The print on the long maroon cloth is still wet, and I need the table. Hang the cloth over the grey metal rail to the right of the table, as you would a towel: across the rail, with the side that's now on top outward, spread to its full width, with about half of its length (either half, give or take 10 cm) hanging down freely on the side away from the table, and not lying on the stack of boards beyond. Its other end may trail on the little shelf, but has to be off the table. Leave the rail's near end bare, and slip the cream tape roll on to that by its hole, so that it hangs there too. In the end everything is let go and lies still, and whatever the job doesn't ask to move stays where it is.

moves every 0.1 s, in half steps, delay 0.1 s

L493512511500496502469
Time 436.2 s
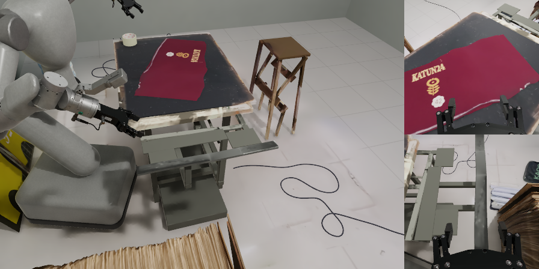C543 R458653416575561524531499405071e342653420 L423650631573557463454501411070e307644628

L484524524500492504469
L467550552501482510479e457470478
L453570571501476512495e449462471
L443584583502474516500
L441586585502472516500
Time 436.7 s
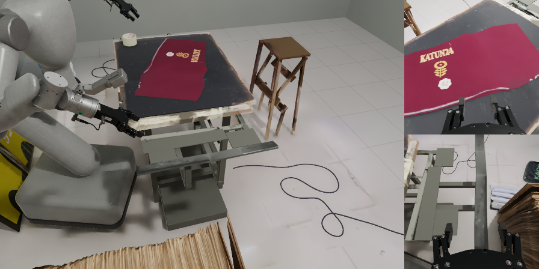C543 R458653416575561524531499405071e342653420 L417661642574562473465500406040e301641624

L443584585502472516500
L441586583500472516500e478484480
L443586583500472516500e484488486
L441586583502472516500
L444580578501472514500
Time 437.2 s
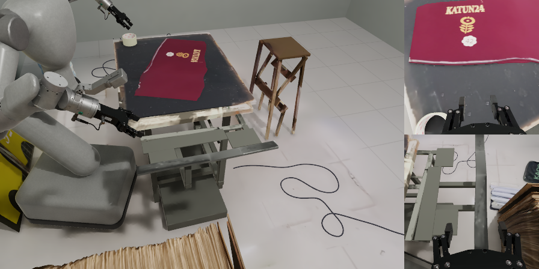C543 R458653416575561524531499405071e342653420 L402682663569572492489499401040e296638618

L446578574501474512500
L462556554501482508500
L478536535499488506500
L492516517500494504500
L499506506
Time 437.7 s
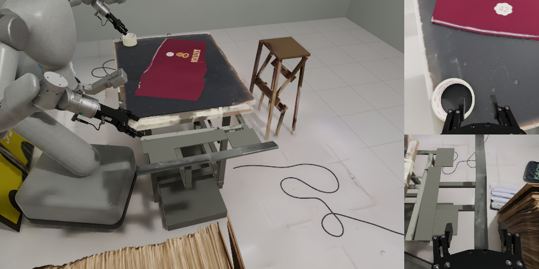C543 R458653416575561524531499405071e342653420 L392696677563578503506499400040e296640617

hold
hold
L506514501
L512528503
L516542502
L519548504
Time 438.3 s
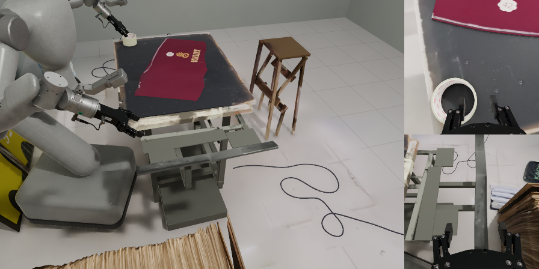C543 R458653416575561524531499405071e342653420 L393700678562578504507500400040e297641618

L514546502
L512540501
L508534501
L508530501
L504516500
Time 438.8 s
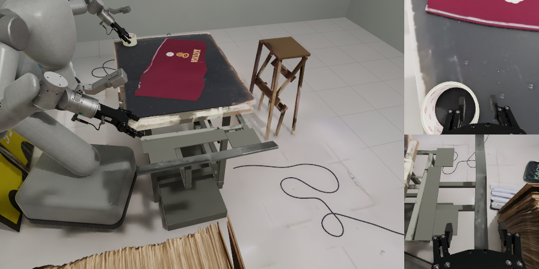C543 R458653416575561524531499405071e342653420 L396710678562578504507500400040e301645619

L502506500
hold
hold
hold
L500500500500500500460
L500500500500500500460
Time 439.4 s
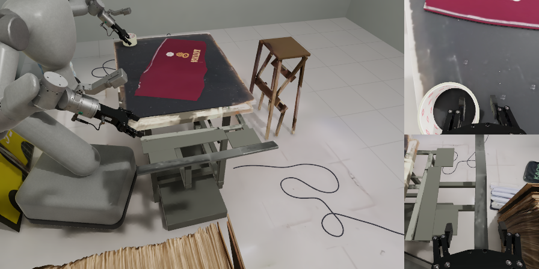C543 R458653416575561524531499405071e342653420 L397712678562578504507499400034e301646619

L500500500500500500472
L500500500500500500492
L500500500500500500493
L500500500500500500493
L500500500500500500493
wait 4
R500504516504496498469 L500482500
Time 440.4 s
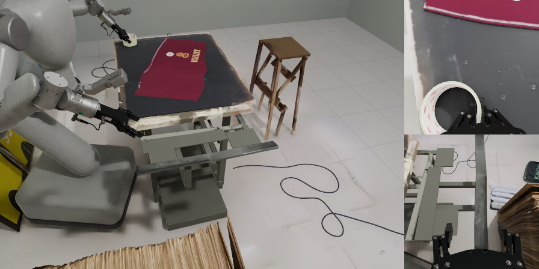C543 R458653416575561524531499405071e342654420 L397712678562578504507499400007e301646619

R500508534508492495469 L500466500
R500516572515484492479 L507432487
R499522599521478490495e483528528 L509410473
R499530617525474487500e479530532 L523420437488510497493
R496536615525474489500 L530444408476516499493
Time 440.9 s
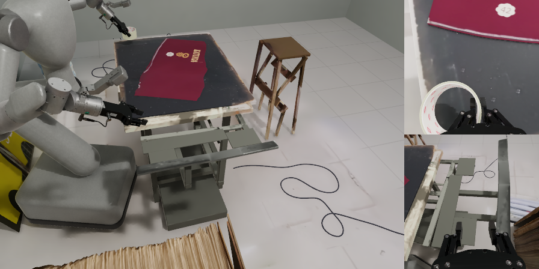C543 R458655431576552541543507410041e341658425 L399698674563578502506497400007e299643619

R497536621527472489500 L537460397476518501493
R497530623527472487500 L539466395478518500493
R497532621527474487500 L540470389478518500493
R497532621527474489500e495522533 L542470387478516498493
R497532621527472489500e501516526 L542468387478516498493
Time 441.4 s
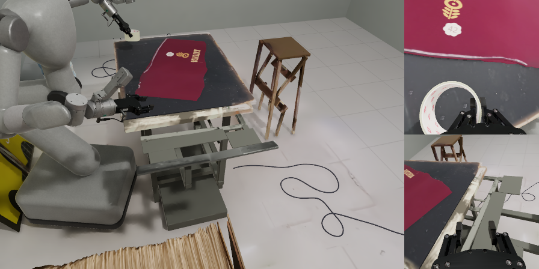C543 R458662461568531567565518426041e340667436 L408689648561576477492477403007e301642622

R496534615525472489500 L542468387476518499493
R499528619527472487500 L542468387476518499493
R501524619527474487500 L542468389476516499493
R501524619527474487500e533514531 L542468389478516498493e535514524
R501524621527472487500e543510526 L542466389478518498493e539514526
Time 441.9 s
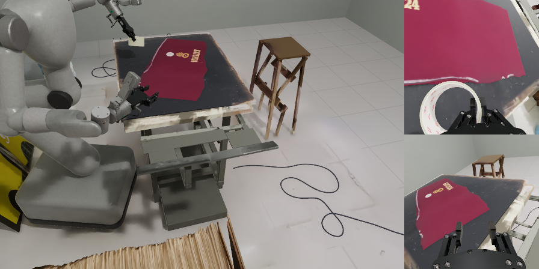C543 R457669490551506586583524449041e344672445 L418682620556568453479457412007e308647625

R500528613525474487500 L536470389478518500493
R500522611525476487500 L540468389478516498493
R503512580517482492500 L542468389478518498493
R504506554512488495500e536494500 L538470389478518500493
R505500524506494497500e520488478 L539470391478518498493
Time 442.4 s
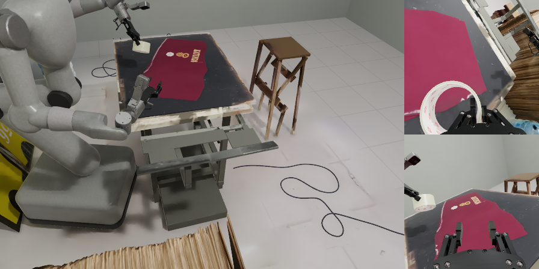C543 R456675515533485593593523471041e354674453 L429674592548556433468440426007e320651632

R501506506 L537470391478518498493
L538468389476516499493e578524512
L540466389476516499493e582518511
Re503490474 L539468391478518500493
Re503486468 L539468391478518498493
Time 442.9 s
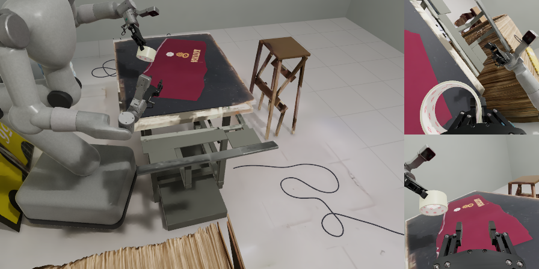C543 R457675517531483594594523473041e356673450 L438667564538541417459427445007e338657635

R498506498 L540464389476516499493e592514494
L540464387476516499493e594508492
L537470397480516500493
Re503488475 L535466398478516500493
Re503486472 L526472425484512500493e566504479
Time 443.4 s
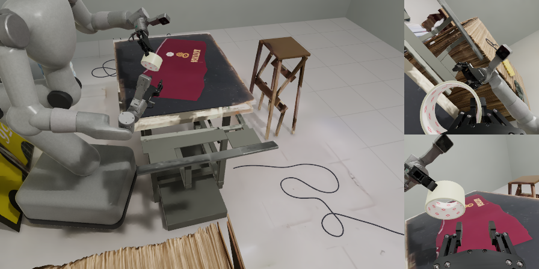C543 R457675517531483594594523473041e357672447 L448660538526524406453419466007e360662631

R500504498 L515480450488508499493e546488501
L506494479
L499498492
L500496498
hold
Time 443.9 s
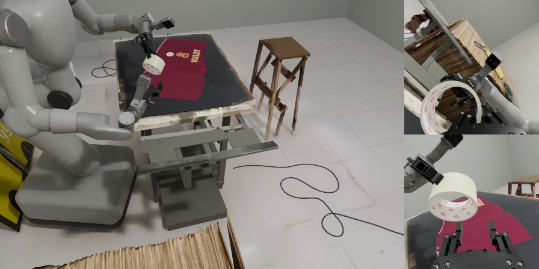C543 R457675516531484594594523473041e357670445 L451657529522517404451417474007e368662628

hold
hold
hold
hold
R507490513
R517480526
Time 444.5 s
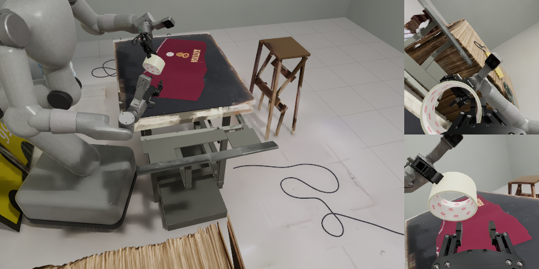C543 R457675516531484594594523473041e358670444 L451657529522517404451417474007e369662628

R523468544
R526464552
R523464546
R520468538
R511482523
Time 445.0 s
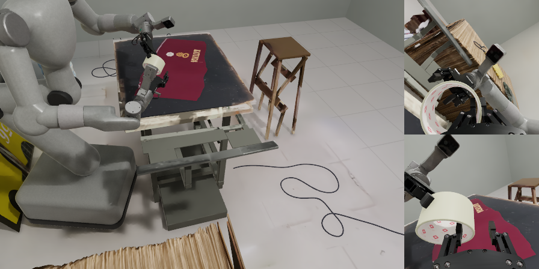C543 R463669525531484594593523473041e363670448 L451657529522517404451417474007e369662628

R501492512e506496495
R498498504e501496492
hold
R498498500500500498460
R498498502500500500460
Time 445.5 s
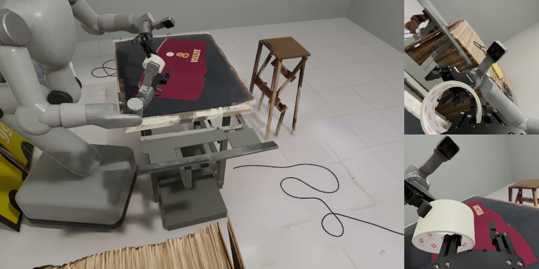C543 R464667528531484594594523473035e365670448 L451657529522517404451417474007e369662628

R498500500500500500472
R506504495498502500491
R505504493500502500493
R505504493500502500493
R505504493500502502493
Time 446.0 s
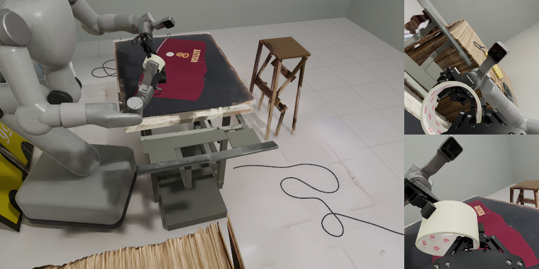C543 R463667528530483594594522474008e365670448 L451657529522517404451416475007e369662628

R506502495
R506502495
R506502495
R506502495
R506502495
R506502495
R506502495
R506502495
R506502495 L498500502502500498533
R506502495 L498500502502500498533
R502500496500502500494 L500502502502500500527
R498500500500500500494 L500504502500500500508
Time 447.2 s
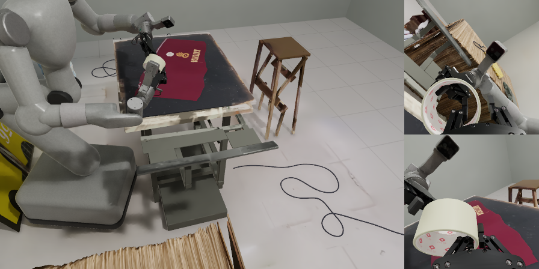C543 R464667528531484594594522473006e365670448 L451656529521517404451417475035e369662628

R498500500500500500495
hold
hold
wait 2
L508490515
L513480531
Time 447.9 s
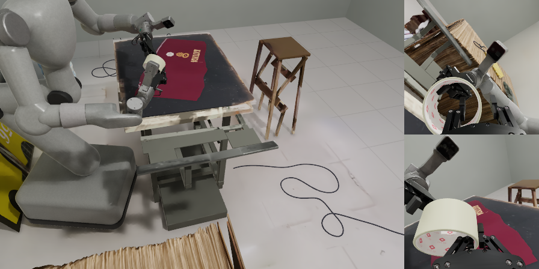C543 R464667528531484594593523472006e364670447 L451657529521517404451417475039e369661629

R492508485 L538478558504496498500e518458540
R485518469 L556484574506492497500e523446548
R470528429496506502495 L559504562523474489500
R457536396493512507495 L550520535534460482500
R446536375487522511495 L540528520536458480500
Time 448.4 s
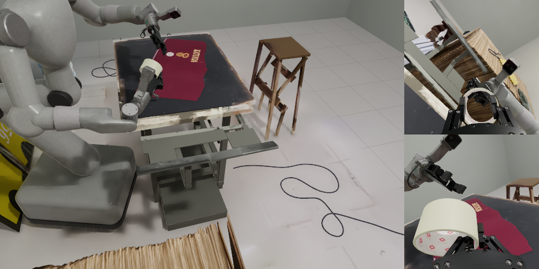C543 R460670518534485593593523470006e358669443 L463655543536526410451423458039e370655636

R442534371484528516495 L544538519536458480500
R438532372482528518495 L544544513536458480500
R436534372484528518495 L541550504534458480500
R436534372484528516495 L540560496535466486500
R436534372482528516495 L537568490535472492500
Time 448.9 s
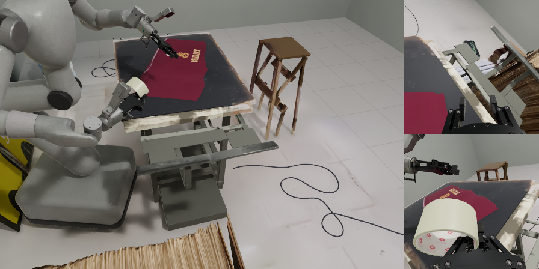C543 R447676486556501583579528446006e331658428 L476667550572542445465454419039e368659632

R436532372482528518495 L541574486534486502500
R434532372484528518495 L538582476534500514500
R434534372484528518495e415448511 L540584478534502516500
R438532370486530518495e422458520 L537582474534502516500e559512431
R448534369486530518495 L533586470532502517500e554512426
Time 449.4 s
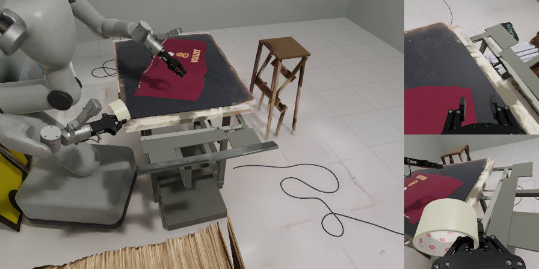C543 R433682453574520564559528424006e309644424 L486689548572561468475481405039e380663620

R458538368484530518495 L533584468530502515500
R477540376489526511495 L525566475523502512500
R490538390496518504495 L518544480517502508500
R507536401500514502495 L509520491509502505500
R520534405500512500495e541530490 L503504494
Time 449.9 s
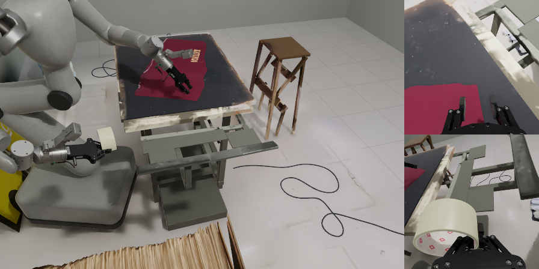C543 R426690426582532547540526412006e303639426 L492705543565574482475498403039e390664607

R528536408498512498495e549534489 L502496496
R534534406498512498495 L499498494
R535534410500510498495 L499498494
R534534408500510498495 L499498494
R529524429500510498495 L500498496
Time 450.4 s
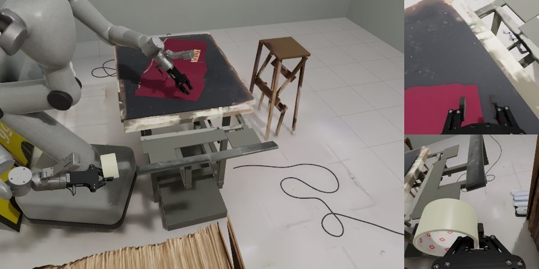C543 R432701401587533538530526408006e315645422 L492706543564575482474499403039e391664606

R524512447498508498495
R514506476
R505502491 Le507494507
Le507494507
L503498508
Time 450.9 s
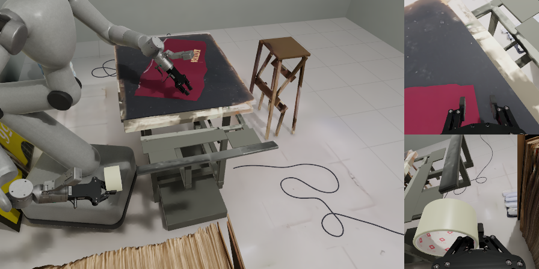C543 R435703393588532534526526407006e323648420 L492706542564575481474498404039e391664606

hold
hold
hold
hold
hold
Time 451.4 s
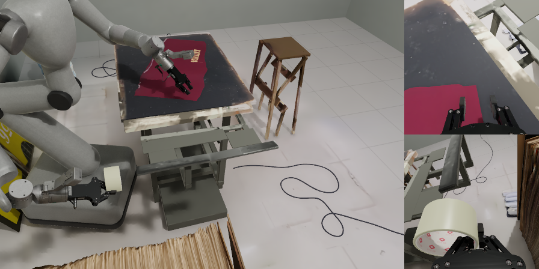C543 R435703393588533534526526407006e323648420 L492705543564575482474499403039e391663607

hold
hold
R517498506 L500512498
R533498510502498500495 L500526498
R550494517 L498538498
R558490518 L496542498
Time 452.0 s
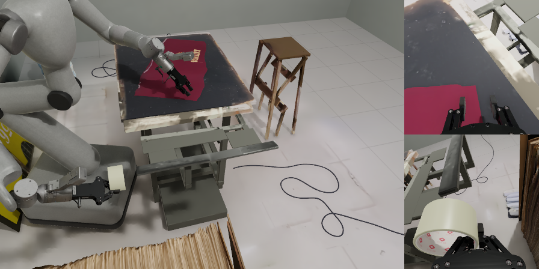C543 R439704394588533535527526407006e325649420 L492708542565574482474499403039e391663607

R558492518500498498495 L496534498
R556492518 L496526498
R554496514 L498520496
R552496513 L496518496
R550500515 L498516496
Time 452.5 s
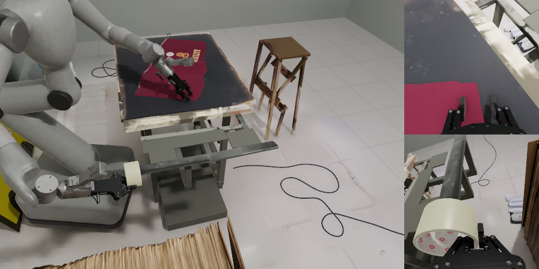C543 R452703398588532536528526408006e334651420 L492715543564574482474499403039e391664607

R550502513 L498516496
R543504511 L498510496
R537504510 L498506496
R529506509 L498504496
R525508507 L498502496
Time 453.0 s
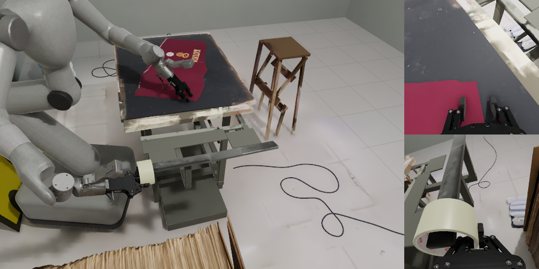C543 R462704401588532536528526408006e342654421 L492716543564574482474499403039e391664606

R517504504 L498502496
R508498501 L498502496
R504496500
R504496502
R504496502
R502496502
R502496502
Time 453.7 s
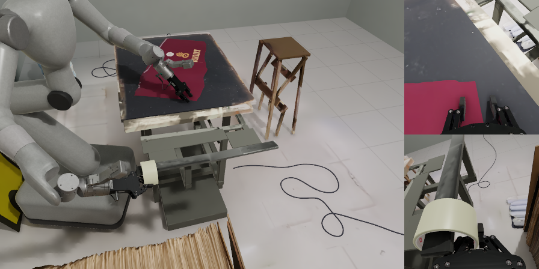C543 R464705402588533536528526408006e344655421 L492717542564574482474499403039e390664606

R502496502
R502496502500500500525 L500502502500500500461
R502496502500500500525 L500502502500500500461
R502496502500500498520 L500500502500500500473
R502494502502500498505 L500498502502500500490
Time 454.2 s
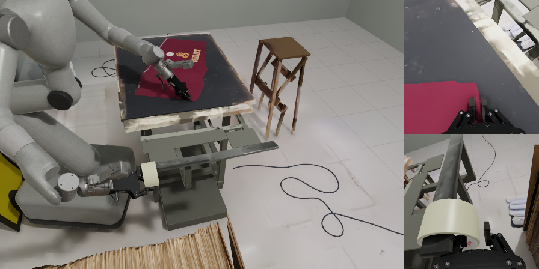C543 R464706401588533535527526407027e344655421 L492717542564575482474499403010e390664606

R502494502 L500498502502500500490
R502494500 L502498500500500498490
R502494500
R502494500
R502494500
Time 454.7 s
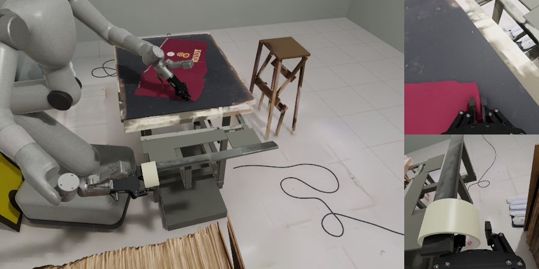C543 R464706402588533535527526407029e344655421 L492717542564574482474499403010e390664606

R502494500
R502494500
R502494500
R502494500
R502494500
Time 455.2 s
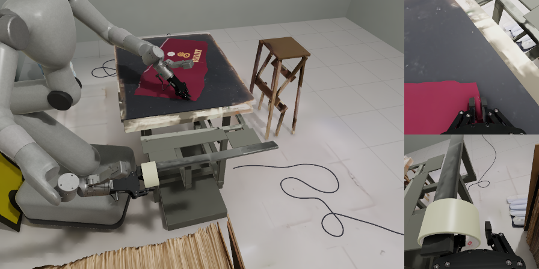C543 R464706402588533535527526408029e344655421 L492717542564574482474499403010e390664606

R502494500
R502494500
R502494500
R502496500
R502496500
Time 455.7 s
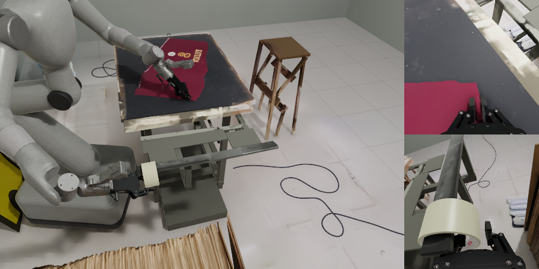C543 R464706402588533535527527408029e344655421 L492717542565574482474499403010e390664606

R502496500
R502496500
R502496500
R502496500
R502496500
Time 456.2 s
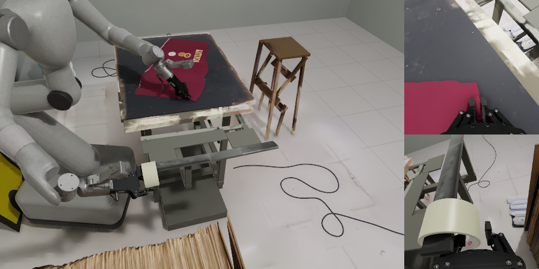C543 R464706402588533535527527408029e344655421 L492717542565574482474499403010e390664606

R502496500
R502496500
hold
hold
hold
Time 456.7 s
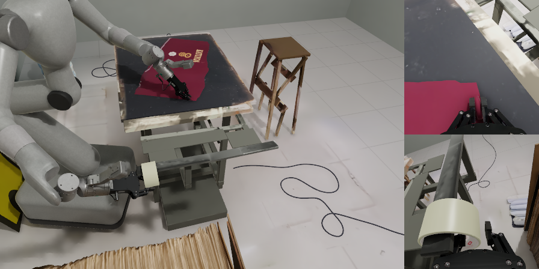C543 R464706402588533535527527408029e344655421 L492717542565574482474499403010e390664606

hold
hold
hold
hold
hold
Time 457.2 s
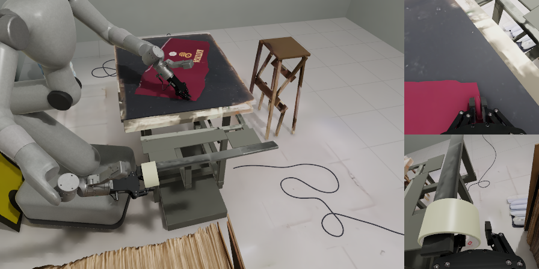C543 R464706402588533535527527408029e344655421 L492717542565574482474499403010e390664606

hold
hold
hold
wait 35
R483498496 L495498492
R467498490 L491498487500504500491
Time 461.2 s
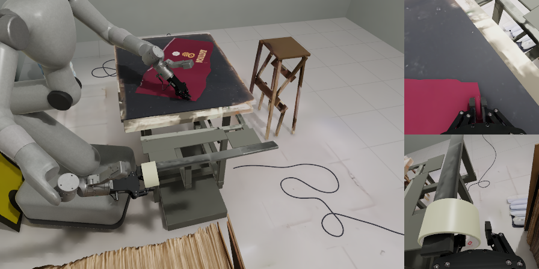C543 R464706402588533535527527408029e344655421 L492717542565574482474499403009e390664606

R444502484 L478494468500508502491
R429510479 L469492455500512502491
R500500500500500500500 L500500500500500500491
R500500500500500500500 L500500500500500500491
R503516508
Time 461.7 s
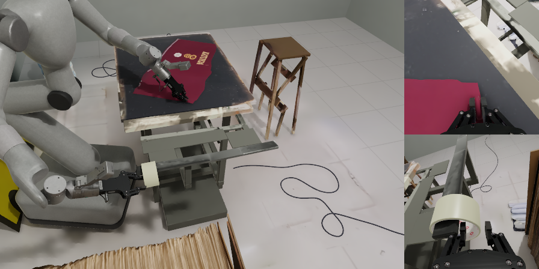C543 R458698399590525537530526408029e339653420 L489716538563575479470499405009e390664606

R510560517498502514500 L497494488
R502554516500500514500e509508505
R491578513496500521500e507506505
R483576510498502518500
R469638511496502535500e501510508
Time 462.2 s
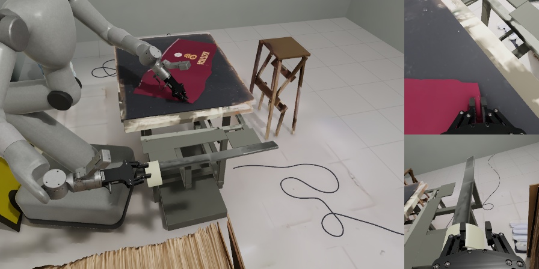C543 R463688399591517537532524408030e339653420 L488716537563575479469499405009e390664606

R471600511501500524500
R473576507498500518500
R473576507498500518500
R473576507498500520500
R471576507498500520500
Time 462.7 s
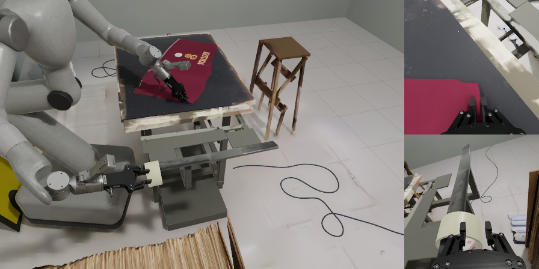C543 R463693399591521536531525408030e340654421 L488716537563575479469500405009e390664606

R471576507498500520500
R471576507498500518500
R471574507498500518500
R471574507498500520500
R471576507498500520500
R471576507498500518500
R471574507498500518500
R471576507498500520500
R471576507498498520500
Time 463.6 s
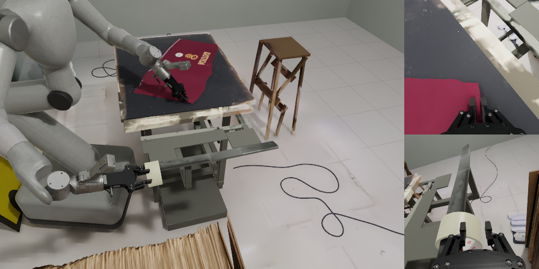C543 R463693400591521536530525408030e340654421 L488716537563575479469500405009e390664605

R471576507498498520500
R471574507498500520500
R471576507498500518500
R469576507498500518500
R469576507498500518500
R471576507498500520500
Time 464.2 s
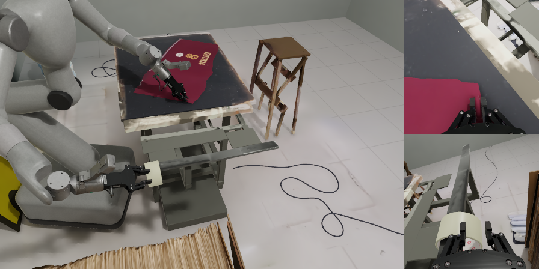C543 R463693400591521536530525408030e340654421 L488716537563575479469500405009e390664605

R471576507498498520500
R471576507498498520500
R471576507498500520500
R469576507498500520500
R469576507498500520500
R469576507498500520500
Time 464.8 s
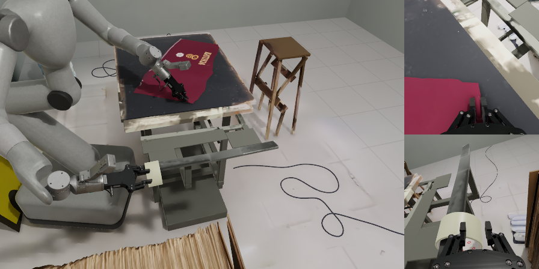C543 R463693400591521536530525408030e340654421 L488716537563575479469500405009e390664605

R469576507498498518500
R469576507498498518500
R471576507498500520500
R471576507498500520500
R471576507498500520500
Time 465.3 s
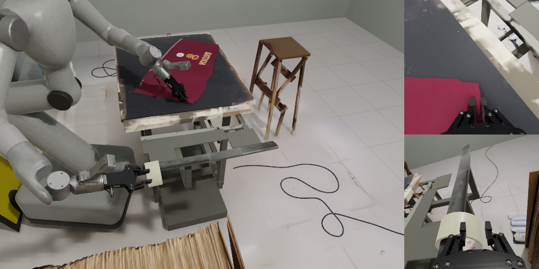C543 R463693400591521536530525408030e340654421 L488716537563575479469500405009e390664605

R469576507498500520500
R469576507498500520500
R469576507498498520500
R469576507498498518500
R470576505498500518500
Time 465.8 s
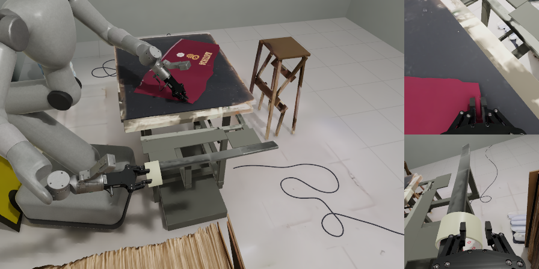C543 R463693400591521536530525408030e340654421 L488716537563575479469500405009e390664605

R471576507498500520500
R471576507498500520500
R471576507498500520500
R471576507498500520500
R470576505498500520500
R468576505498500518500
R468576505498500518500
R468576505498500520500
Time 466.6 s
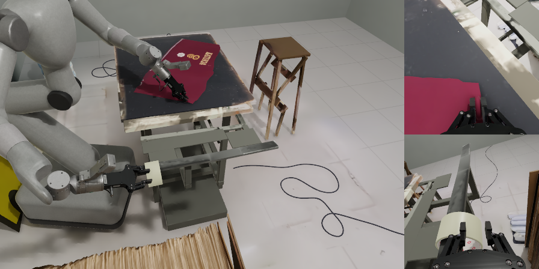C543 R463693400591521536530525408030e340654421 L488716537563575479469500405009e390664605

R470576505500500520500
R470576505500500520500
R470576505498500520500
R471576507498500518500
R471576507498500518500
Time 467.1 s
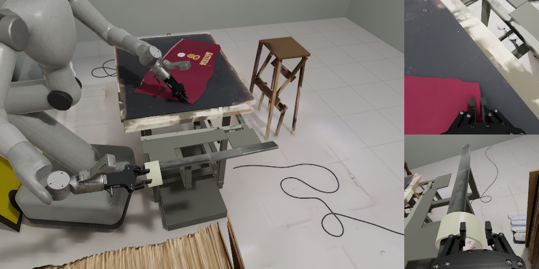C543 R463693400591521536530525408030e340654421 L488716537563575479469500405009e390664605

R471576507498500520500
R471576507498500520500
R469576507498500520500
R468576505498498518500
R468576505498498518500
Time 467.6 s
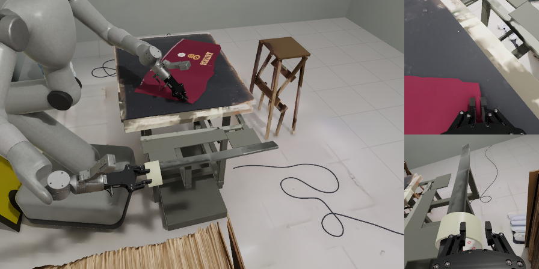C543 R463693400591521536530525408030e340654421 L488716537563575479469500405009e390664605

R471576507498500520500
R471576507498500520500
R471576507498500520500
R471576507498500520500
R469576507498500520500
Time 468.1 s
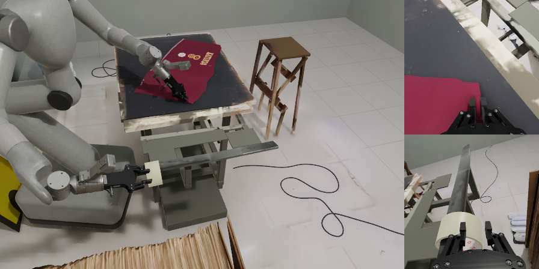C543 R463693400591521536530525408030e340654421 L488716537563575479469500405009e390664605

R468576505498500520500
R468576505498498520500
R468576505498498520500
R471576507498500520500
R471576507498500518500
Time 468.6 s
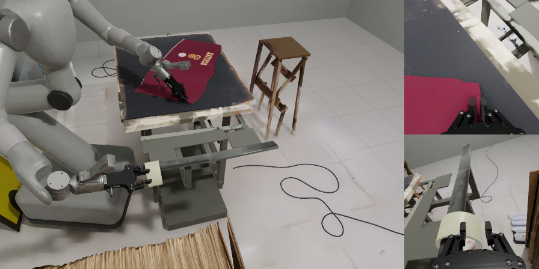C543 R463693400591521536531525408030e340653421 L488716537563575479469500405009e390664605

R471576507498500518500
R470576505498500520500
R470576505498500520500
R471576507498500520500
R471576507498500520500
R468576505498500520500
R468576505498500518500
R468576505498500518500
R468576505498500520500
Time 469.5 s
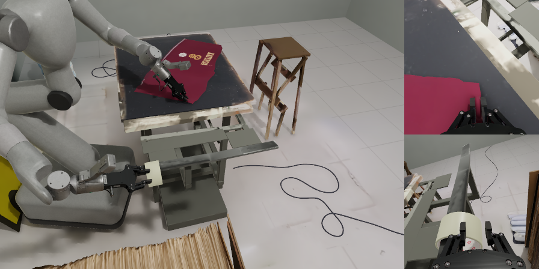C543 R463693400591521536530525408030e340654421 L488716537563575479469500405008e390664605

R468576505498500520500
R468576505498500520500
R468576505498500520500
R468576505498500520500
R468576505498498520500
R468576505498498518500
R471576507498500518500
R471576507498500520500
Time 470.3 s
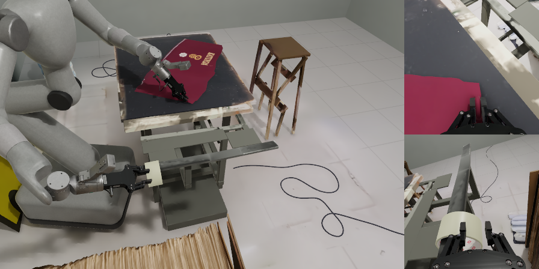C543 R463693400591521536531525408030e340653421 L488716537563575479469500405008e390664605

R471576507498500520500
R471576507498500520500
R471576507498500520500
R471576507498500520500
R469576507498500520500
R469576507498500518500
R469576507500500518500
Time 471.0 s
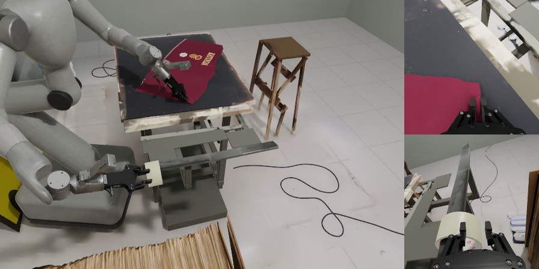C543 R463693400591521536530525408030e340654421 L488716537563575479469500405008e390664605

R469576507500498520500
R469576507498498520500
R470576505498500520500
R471576507498500520500
R471576507498500520500
R464560502498500518500 L493500495
R457546497498500518500 L487500489500504500492
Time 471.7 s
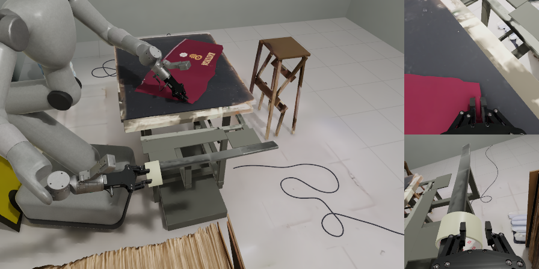C543 R463693400591521536530525408030e340654421 L488716537563575479469500405008e390664605

R437530491498500518500 L471502471500508500492
R422516484498500516500 L460504462500512500492
R402520488496502515500 L440504448500516500492
R387530498498502516500 L429502439500518500492
R394544522483492508500 L419504440500520502492
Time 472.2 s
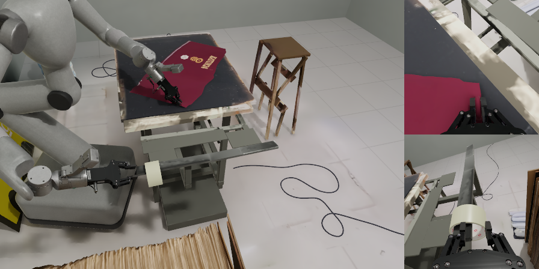C543 R452686398590522537531525408030e329649419 L481715529562574474462499407008e388666605

R408554542466482500500 L415502441500522502492
R426560562457476495500 L412502447500522500492e462520498
R437560573455476491500 L409504456500522500492e458520501
R444560578453474489500e459508531 L401504458498522502492
R446558578453476489500e461508530 L402502468500522500492
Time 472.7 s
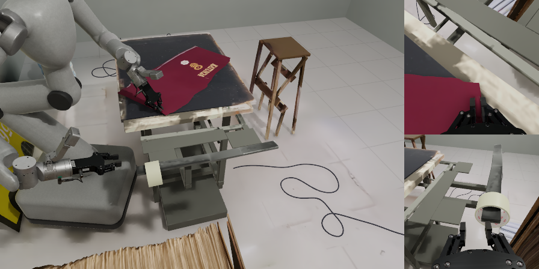C543 R435687413586523546549488414030e314646423 L458715514555574462444500417008e380669606

R448554578454476487500 L398504483500524500492
R446554580455474489500 L394506491500524502492
R448554580453474489500 L398506507502524502492
R448550580452474487500 L397504515500526502492
R450546578454476485500 L401504533500526500492
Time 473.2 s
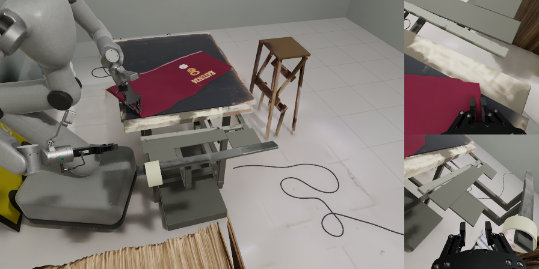C543 R427692434578529555561444444030e306647429 L433715511546574452428499430008e373668616

R450544578454476485500 L404504543500524500492e464464574
R452544580454474485500 L409504552502524502492e464456576
R452542580456474483500 L409504556502524502492
R454540579456476483500e468528580 L419502565502524500492
R456540581456476483500 L419504571500524502492
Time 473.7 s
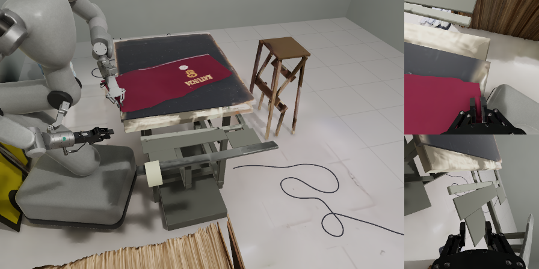C543 R417697455570540560555417492030e300652442 L411715522535574443415500448008e366656635

R455540589476470482500 L428506574502522502492
R456540597494462485500 L432508576502522502492
R455552603509456489500e520508480 L445506566502518500492
R455554609517452492500e531486418 L454508559502516500492e474434535
R442566611516446496500 L468504538502510502492
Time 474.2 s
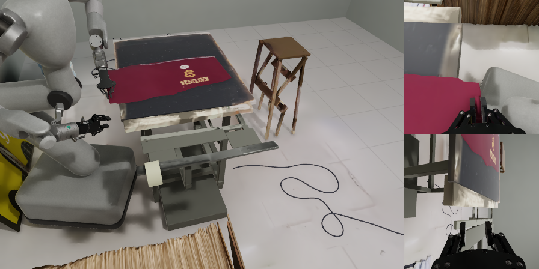C543 R409702478555534576534407517030e301658451 L395716538524574437406500465008e362637650

R441566607515444494500 L481504526502506502492
R447560606517446492500e594506419 L491500509
R447558604515446492500e614504419 L497500506
R442562597511444493500
R446558596513446491500
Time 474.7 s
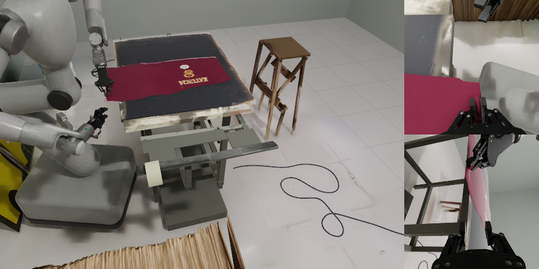C543 R398712505516516597516402514030e321659432 L392716542521575437405500469008e359631653

R462546573509460491500
R471536551506472495500e576512500
R477528525502486500500e544502495
R479524506498494502500
R478520498
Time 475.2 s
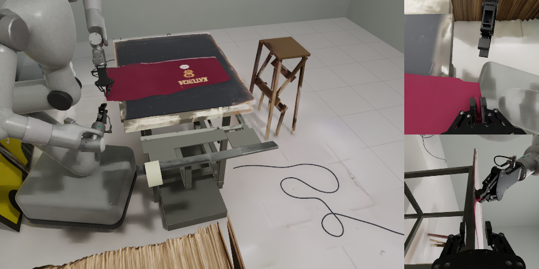C543 R394717519492508599506401509030e341663431 L392716543521575437405500469008e359631653

R474522499
R474522499
R474522501
R480516500
R488510501
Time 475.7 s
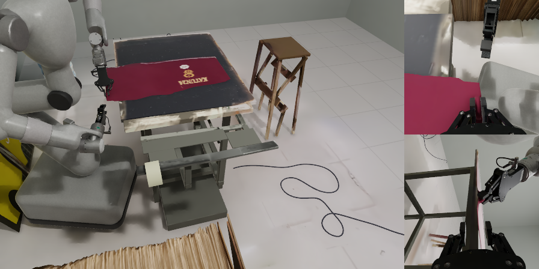C543 R392718519492509599507401510030e340663431 L392716543521575437405500469008e359631653

R492506501
R496502500
hold
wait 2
R500500500500498500506 L500500500500500500527
R500500500500500500506 L500500500500500500527
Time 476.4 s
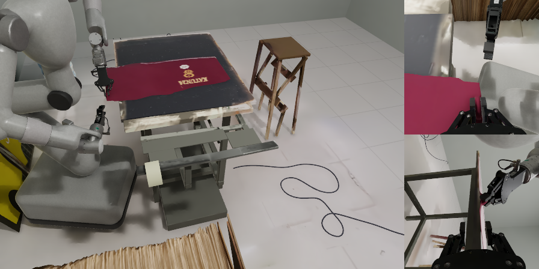C543 R391719519491509599508401510031e340663431 L392716543521575437405500469010e359631653

R502500500500500500505 L500500500500500500522
L500500500500500500505
hold
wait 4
L508484503496498498500
L517466508492494497500
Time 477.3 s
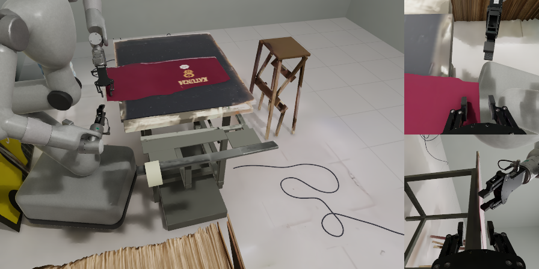C543 R391719519491509599508401510036e340663431 L392716543521574436405500469034e359629653

L533446527487488495500
L547432543487484495500
R503498510500500498500e513492489 L567436577491474495500
R508496519499502494500e515494490 L579442596495466494500
R512496521497500492500 L582448612499462494500
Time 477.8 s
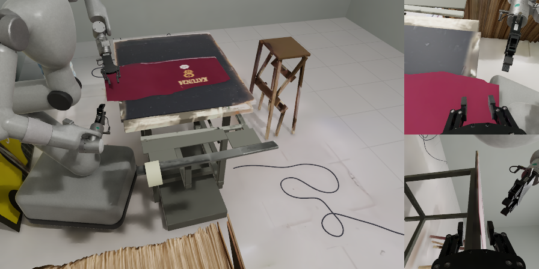C543 R391719520491509599507401509036e341663431 L403701553533565432411497455034e357611657

R513494523499500492500 L580446612499462494500
R513492529501502492500 L573450617499464494500
R515492529501502492500 L567454621499464494500
R515492525501502494500 L556462631500466496500e495408472
R513492523501502494500 L551464633502466498500e495418470
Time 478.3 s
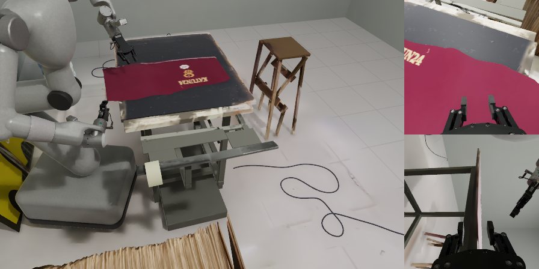C543 R394718526492510599501401510036e343664432 L422688582556561444430498428034e352585654

R509494513e512498497 L541472636504466500500
R507496505e511494491 L539472637502468498500
L537472641502468496500
R504500498 L537470641502466496500
L535470639500466498500
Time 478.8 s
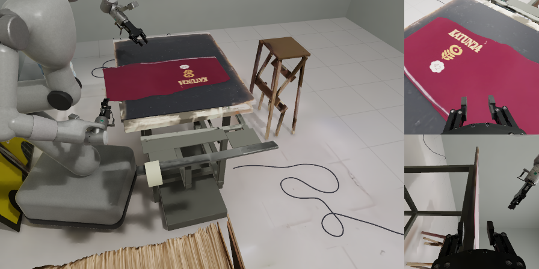C543 R395717529493509599499400509036e344664432 L432680616571559463454499411034e350571649

L535470639500468498500
L535472635502468498500
L534472629502470498500e474508503
L524478592500478498500e474512505
L519484560500486496500
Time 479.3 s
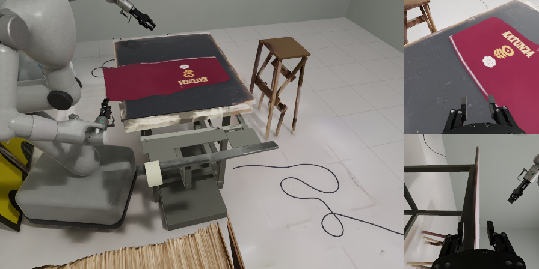C543 R395718528493510599499400510036e344664432 L440673648579559483479499402034e345569647

L509494525500494498500
Re507494493 L503500510
Re507494493
hold
hold
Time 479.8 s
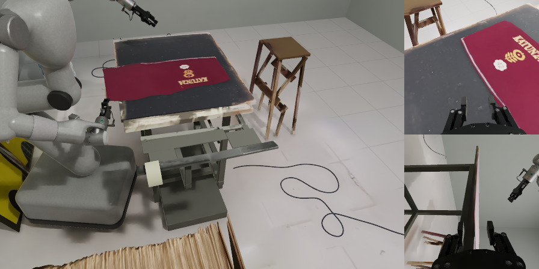C543 R396717528493510599499400510036e345664431 L441672653581558486483500401034e344570647

hold
hold
R499500512
R498502522
R499500532
R500500536
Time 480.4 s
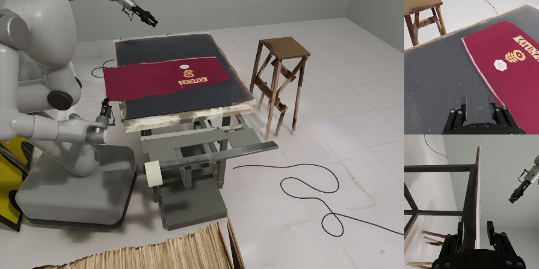C543 R396718531493511599499401510036e345665432 L441672653581558486484500401034e344570647

R498500538
R498500538
R498500534
R497502532
R498502518
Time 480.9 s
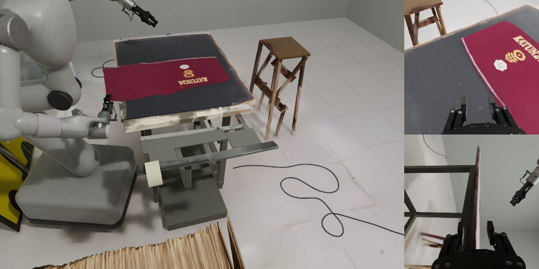C543 R396718539493510599499401510036e346667437 L441672653581558486484500401034e344570647

R499502508e508498499
hold
R500504498
R502502496
hold
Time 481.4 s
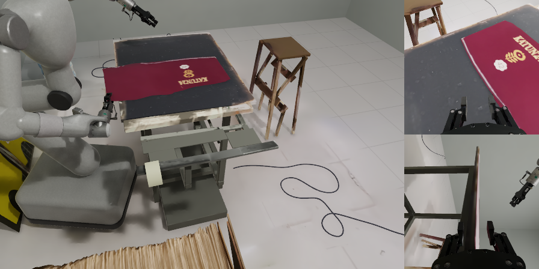C543 R395718541493510599499400510036e346668437 L441672653581558486484500401034e344570647

hold
R500502500500500500464
R500502500500500500464
R500500500500500500476
R500498500500500500492
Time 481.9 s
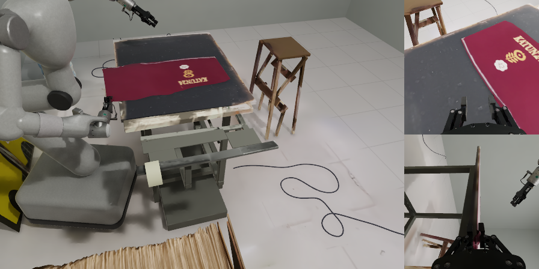C543 R395719541493510599499401510009e346668437 L441672653581558486484500401034e344570647

R500498500500500500492
R500500500500500500492
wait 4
R502488502499500506492
R504478502497500512492
R510452503497500525492
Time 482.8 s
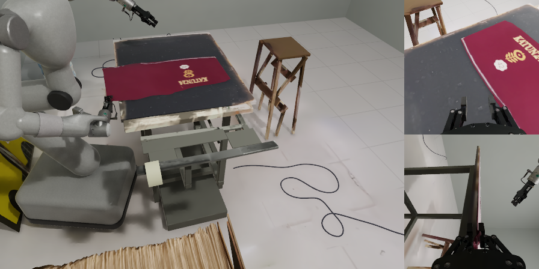C543 R396717541493511599502401511009e346667437 L441672653581558486484500401034e344570647

R515436504494502537492
R519420506494502539492e505484475
R517418508494500539492e533470456
R526414503491500531492
R535398504493504525492
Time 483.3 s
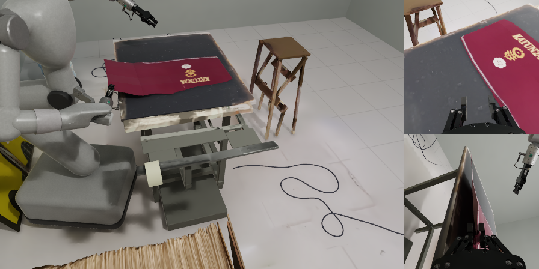C543 R400700543492512599534407514009e347664433 L441672653581558486484500401034e344570647

R541392504494506515492
R545392503493508509492
R547390503495510509492
R547388503497508508492
R548388497498510502492
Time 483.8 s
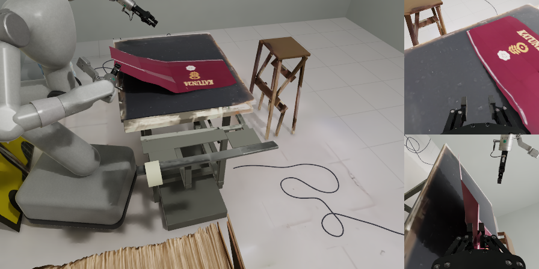C543 R411674544497516599550415515009e356655423 L441672653581558486484500401034e344570647

R548384495498514498492
R543384489498516496492
R543384485499516492492
R542386481499518490492e515482490
R540384482499518492492e518486496
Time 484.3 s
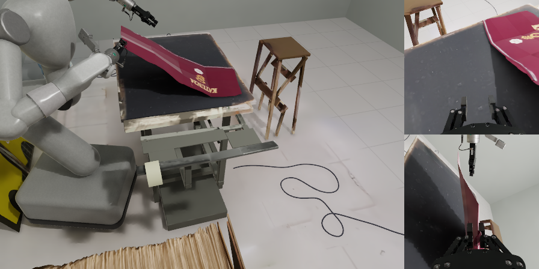C543 R423646542511517598552415509009e362649419 L441672653581558486484500401034e344570647

R538382482501518492492
R538382482501518492492
R539384474501518490492
R539384468499520488492
R540388458499528486492
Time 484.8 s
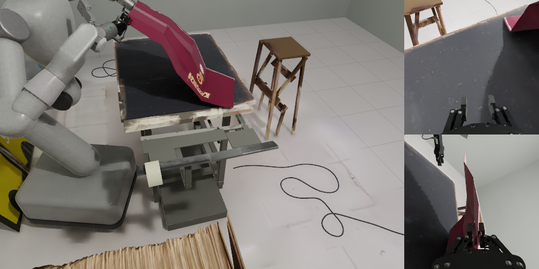C543 R433618536528516595549413500009e368644418 L441672653581558486484500401034e344570647

R537388450498532484492
R534394442498534482492
R534394438496534482492e519468492
R534396438496534482492e524466495
R534392438498534480492
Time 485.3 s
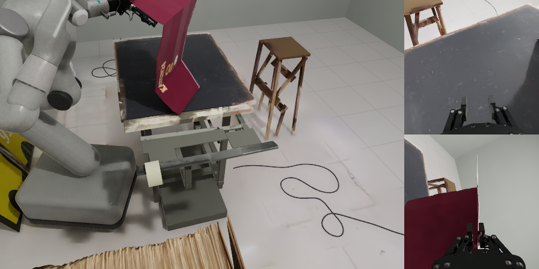C543 R444593522556514582538408490009e373635415 L441672653581558486484500401034e344570647

R535398434498534480492
R540402427498536482492
R546412423497536486492
R546422425495536488492
R548430420497536488492
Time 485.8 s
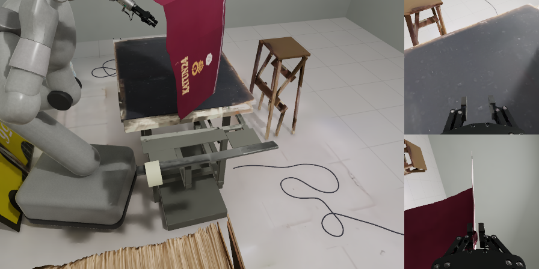C543 R454571505580507560522404483009e378624413 L441672653581558486484500401034e344570647

R548436420497534490492
R553448416495534492492
R553450414495534492492
R553458410497534494492
R550464408497536494492e506478501
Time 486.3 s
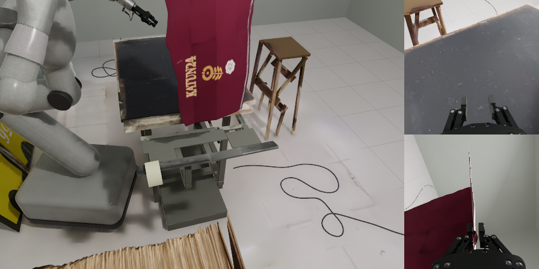C543 R468558484594503533509402482009e379614412 L441672653581558486484500401034e344570647

R545474411498528496492
R538482420500520496492
R533490416500516498492
R531498416500512500492
R529502414500512500492
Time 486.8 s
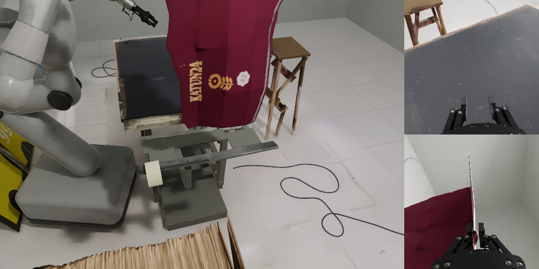C543 R478553463599500513503402482009e378611411 L441672653581558486484500401034e344570647

R527506415500512500492
R525508415500512500492
R525508413502510500492
R523508417502510502492
R521510419500510502492
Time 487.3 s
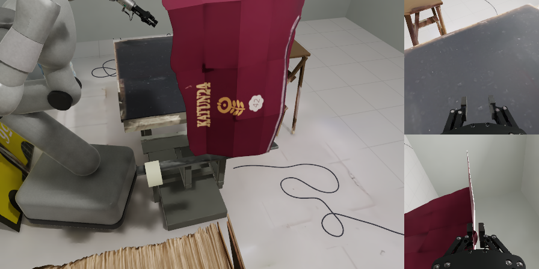C543 R485554443600500505501402482009e373613409 L441672653581558486484500401034e344570647

R514506442500508500492
R510504461500506500492e500510502
R504500483e504510504
R504502496
hold
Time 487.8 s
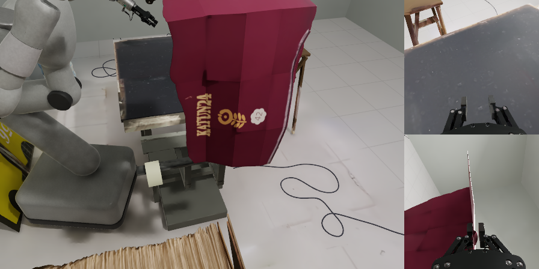C543 R487555432600500500500402482009e371614408 L441672653581558486484500401034e344570647

hold
hold
hold
hold
hold
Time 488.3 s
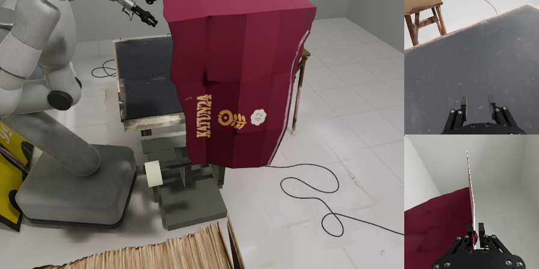C543 R487555432600501500501402482009e371614408 L441672653581558486484500401034e344570647

hold
hold
hold
hold
hold
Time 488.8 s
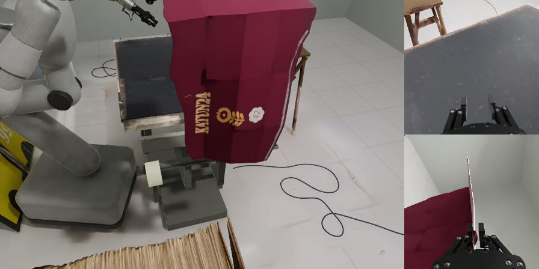C543 R487555432600501500500402482009e371614408 L441672653581558486484500401034e344570647

hold
hold
hold
hold
hold
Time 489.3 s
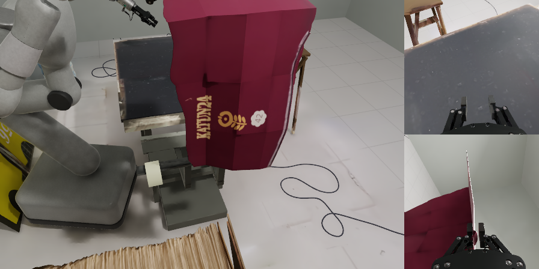C543 R487555432600501500500402482009e371614408 L441672653581558486484500401034e344570647

hold
hold
hold
hold
hold
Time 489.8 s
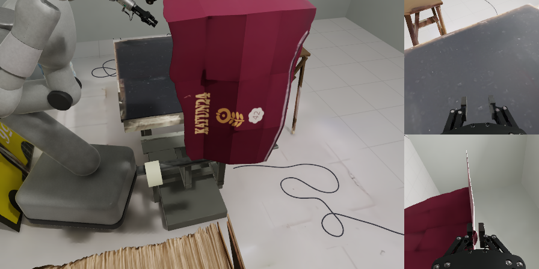C543 R487555432600501500500402482009e371614408 L441672653581558486484500401034e344570647

hold
hold
hold
hold
hold
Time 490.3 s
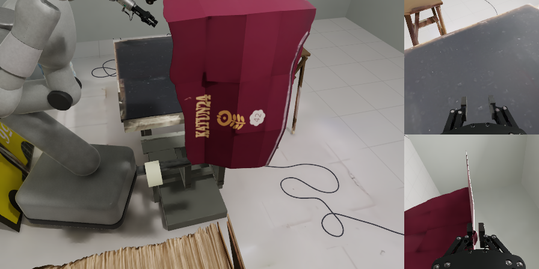C543 R487555432600501500500402482009e371614408 L441672653581558486484500401034e344570647

hold
hold
hold
hold
hold
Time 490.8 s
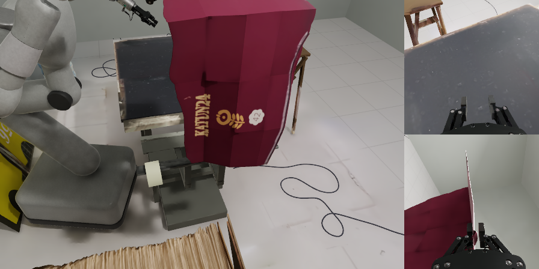C543 R487555432600501500500402482009e371614408 L441672653581558486484500401034e344570647

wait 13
R500518500
R500538500
R500576500
R500602498
R502624498
R502626498
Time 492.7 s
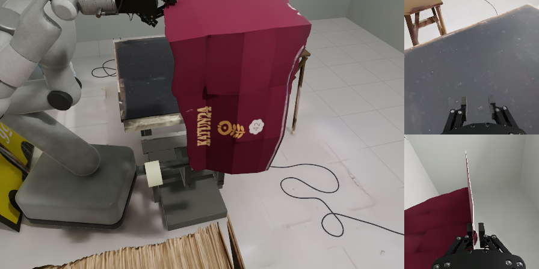C543 R487569432600498500498402481009e363618406 L441672653581558486484500401034e344570647

R500628500
R498626504
R495628511e460516498
R494626517e470522501
R495626527
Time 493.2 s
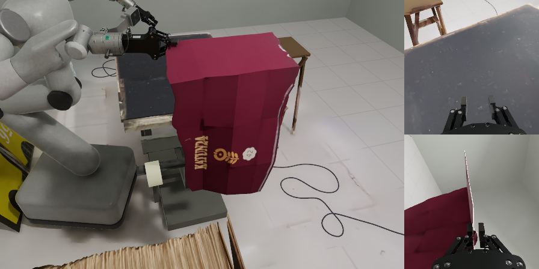C543 R487596433600499499498402482009e350621404 L441672653581558486484500401034e344570647

R493624531
R491620533
R490620533
R490616533501500506492
R490616533
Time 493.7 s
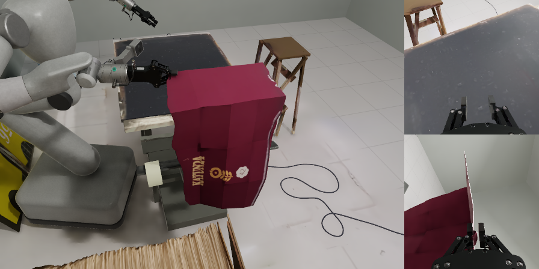C543 R485621439600499499499402482009e347627406 L441672653581558486484500401034e344570647

R486604542
R485602548
R482578560
R481560568502498502492
R478542577
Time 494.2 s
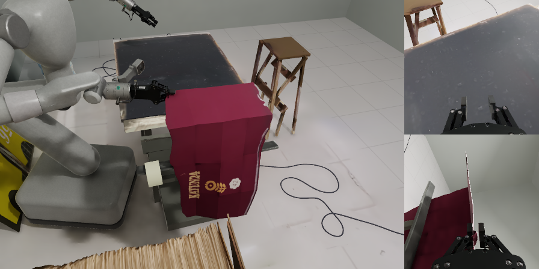C543 R482646451600502499502401483009e347640411 L441672653581558486484500401034e344570647

R478536579502496502492
R478536577
R480538573e504550536
R481544568e502550538
R481556562
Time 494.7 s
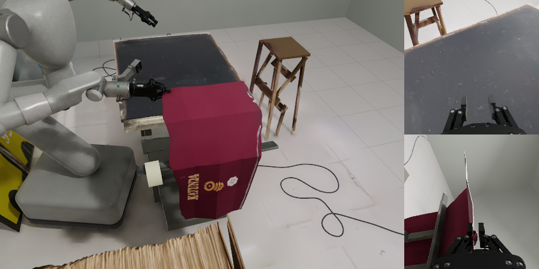C543 R477656469600502501502401483009e349650418 L441672653581558486484500401034e344570647

R484562554500498504492
R485564550
R488568541
R488572538
R489578531500498504492
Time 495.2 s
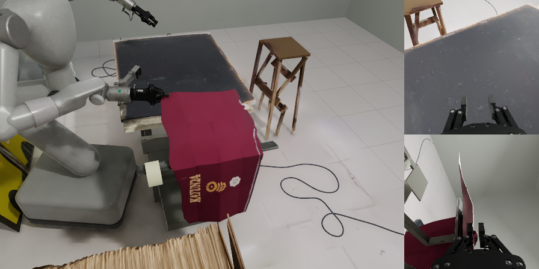C543 R473671480600503502503402483009e349659426 L441672653581558486484500401034e344570647

R491580525
R496576515500498504492
R497572508500498504492
R498564502498498504492
R498562498
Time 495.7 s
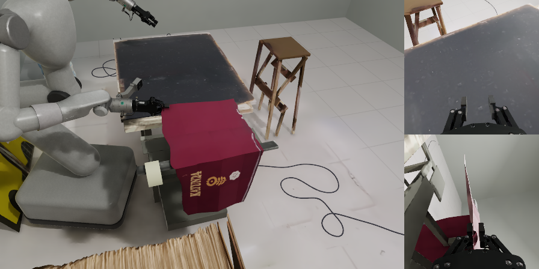C543 R472688484600505503505402483009e348664432 L441672653581558486484500401034e344570647

R499556494500498504492
R501558492501498506492
R501548490
R501540492
R500522498
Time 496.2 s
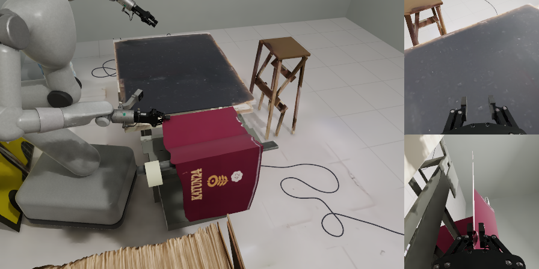C543 R473701482600508505509402484009e348666434 L441672653581558486484500401034e344570647

R500510500
hold
hold
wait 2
R500500502500500502527
R500500502498500502527
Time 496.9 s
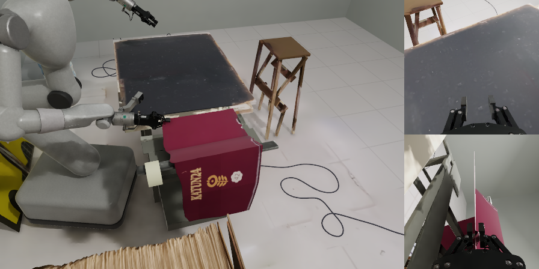C543 R473703482600508505509402484011e348666435 L441672653581558486484500401034e344570647

R500498502498500500522
R500498500500500500506
hold
hold
hold
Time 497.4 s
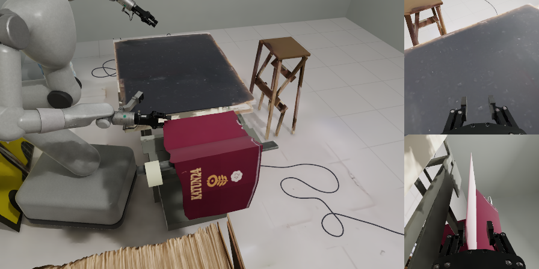C543 R473703482600509505509402484035e348666435 L441672653581558486484500401034e344570647

hold
hold
R481498496
R463498494
R437498491
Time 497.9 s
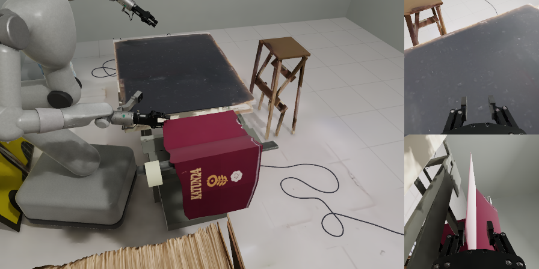C543 R471703482600509505509402484035e346665434 L441672653581558486484500401034e344570647

R420498488
R416490487
R418480485
R426464482
R432456481
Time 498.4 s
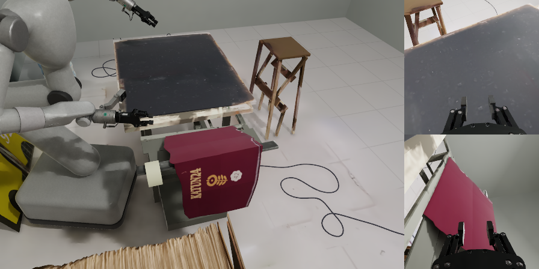C543 R453698479600509504509402483035e335659427 L441672653581558486484500401034e344570647

R448462483
R461472488
R479486492
R492496497
hold
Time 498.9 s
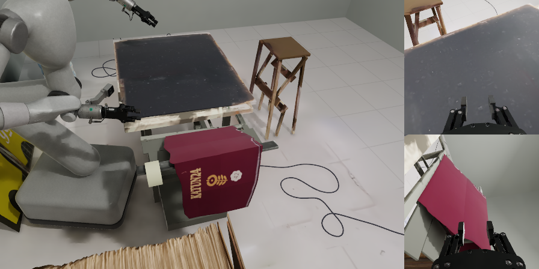C543 R443691476599509505510402484035e329651420 L441672653581558486484500401034e344570647

hold
hold
hold
hold
hold
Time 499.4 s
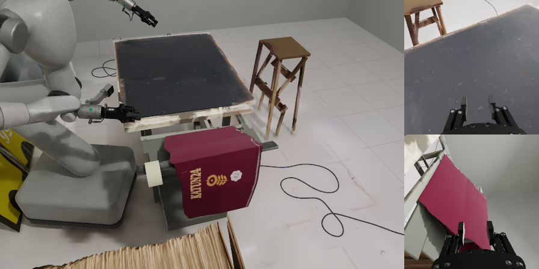C543 R443691476599509505510402484035e329650420 L441672653581558486484500401034e344570647

hold
hold
hold
hold
hold
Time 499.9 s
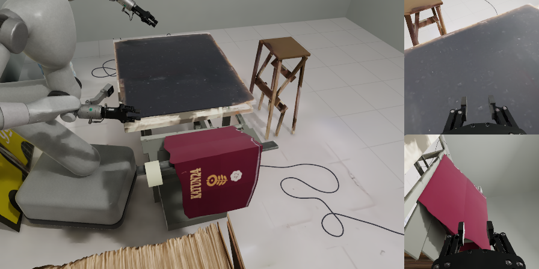C543 R443691476599509505510402484035e329650420 L441672653581558486484500401034e344570647

hold
hold
hold
hold
hold
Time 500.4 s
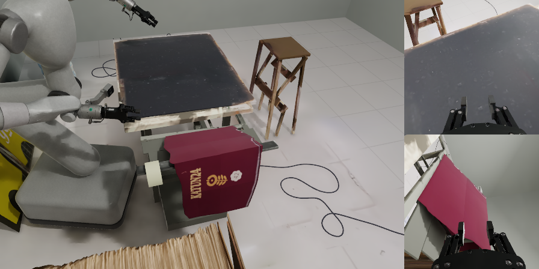C543 R443691476599509505510402484035e329650420 L441672653581558486484500401034e344570647

done
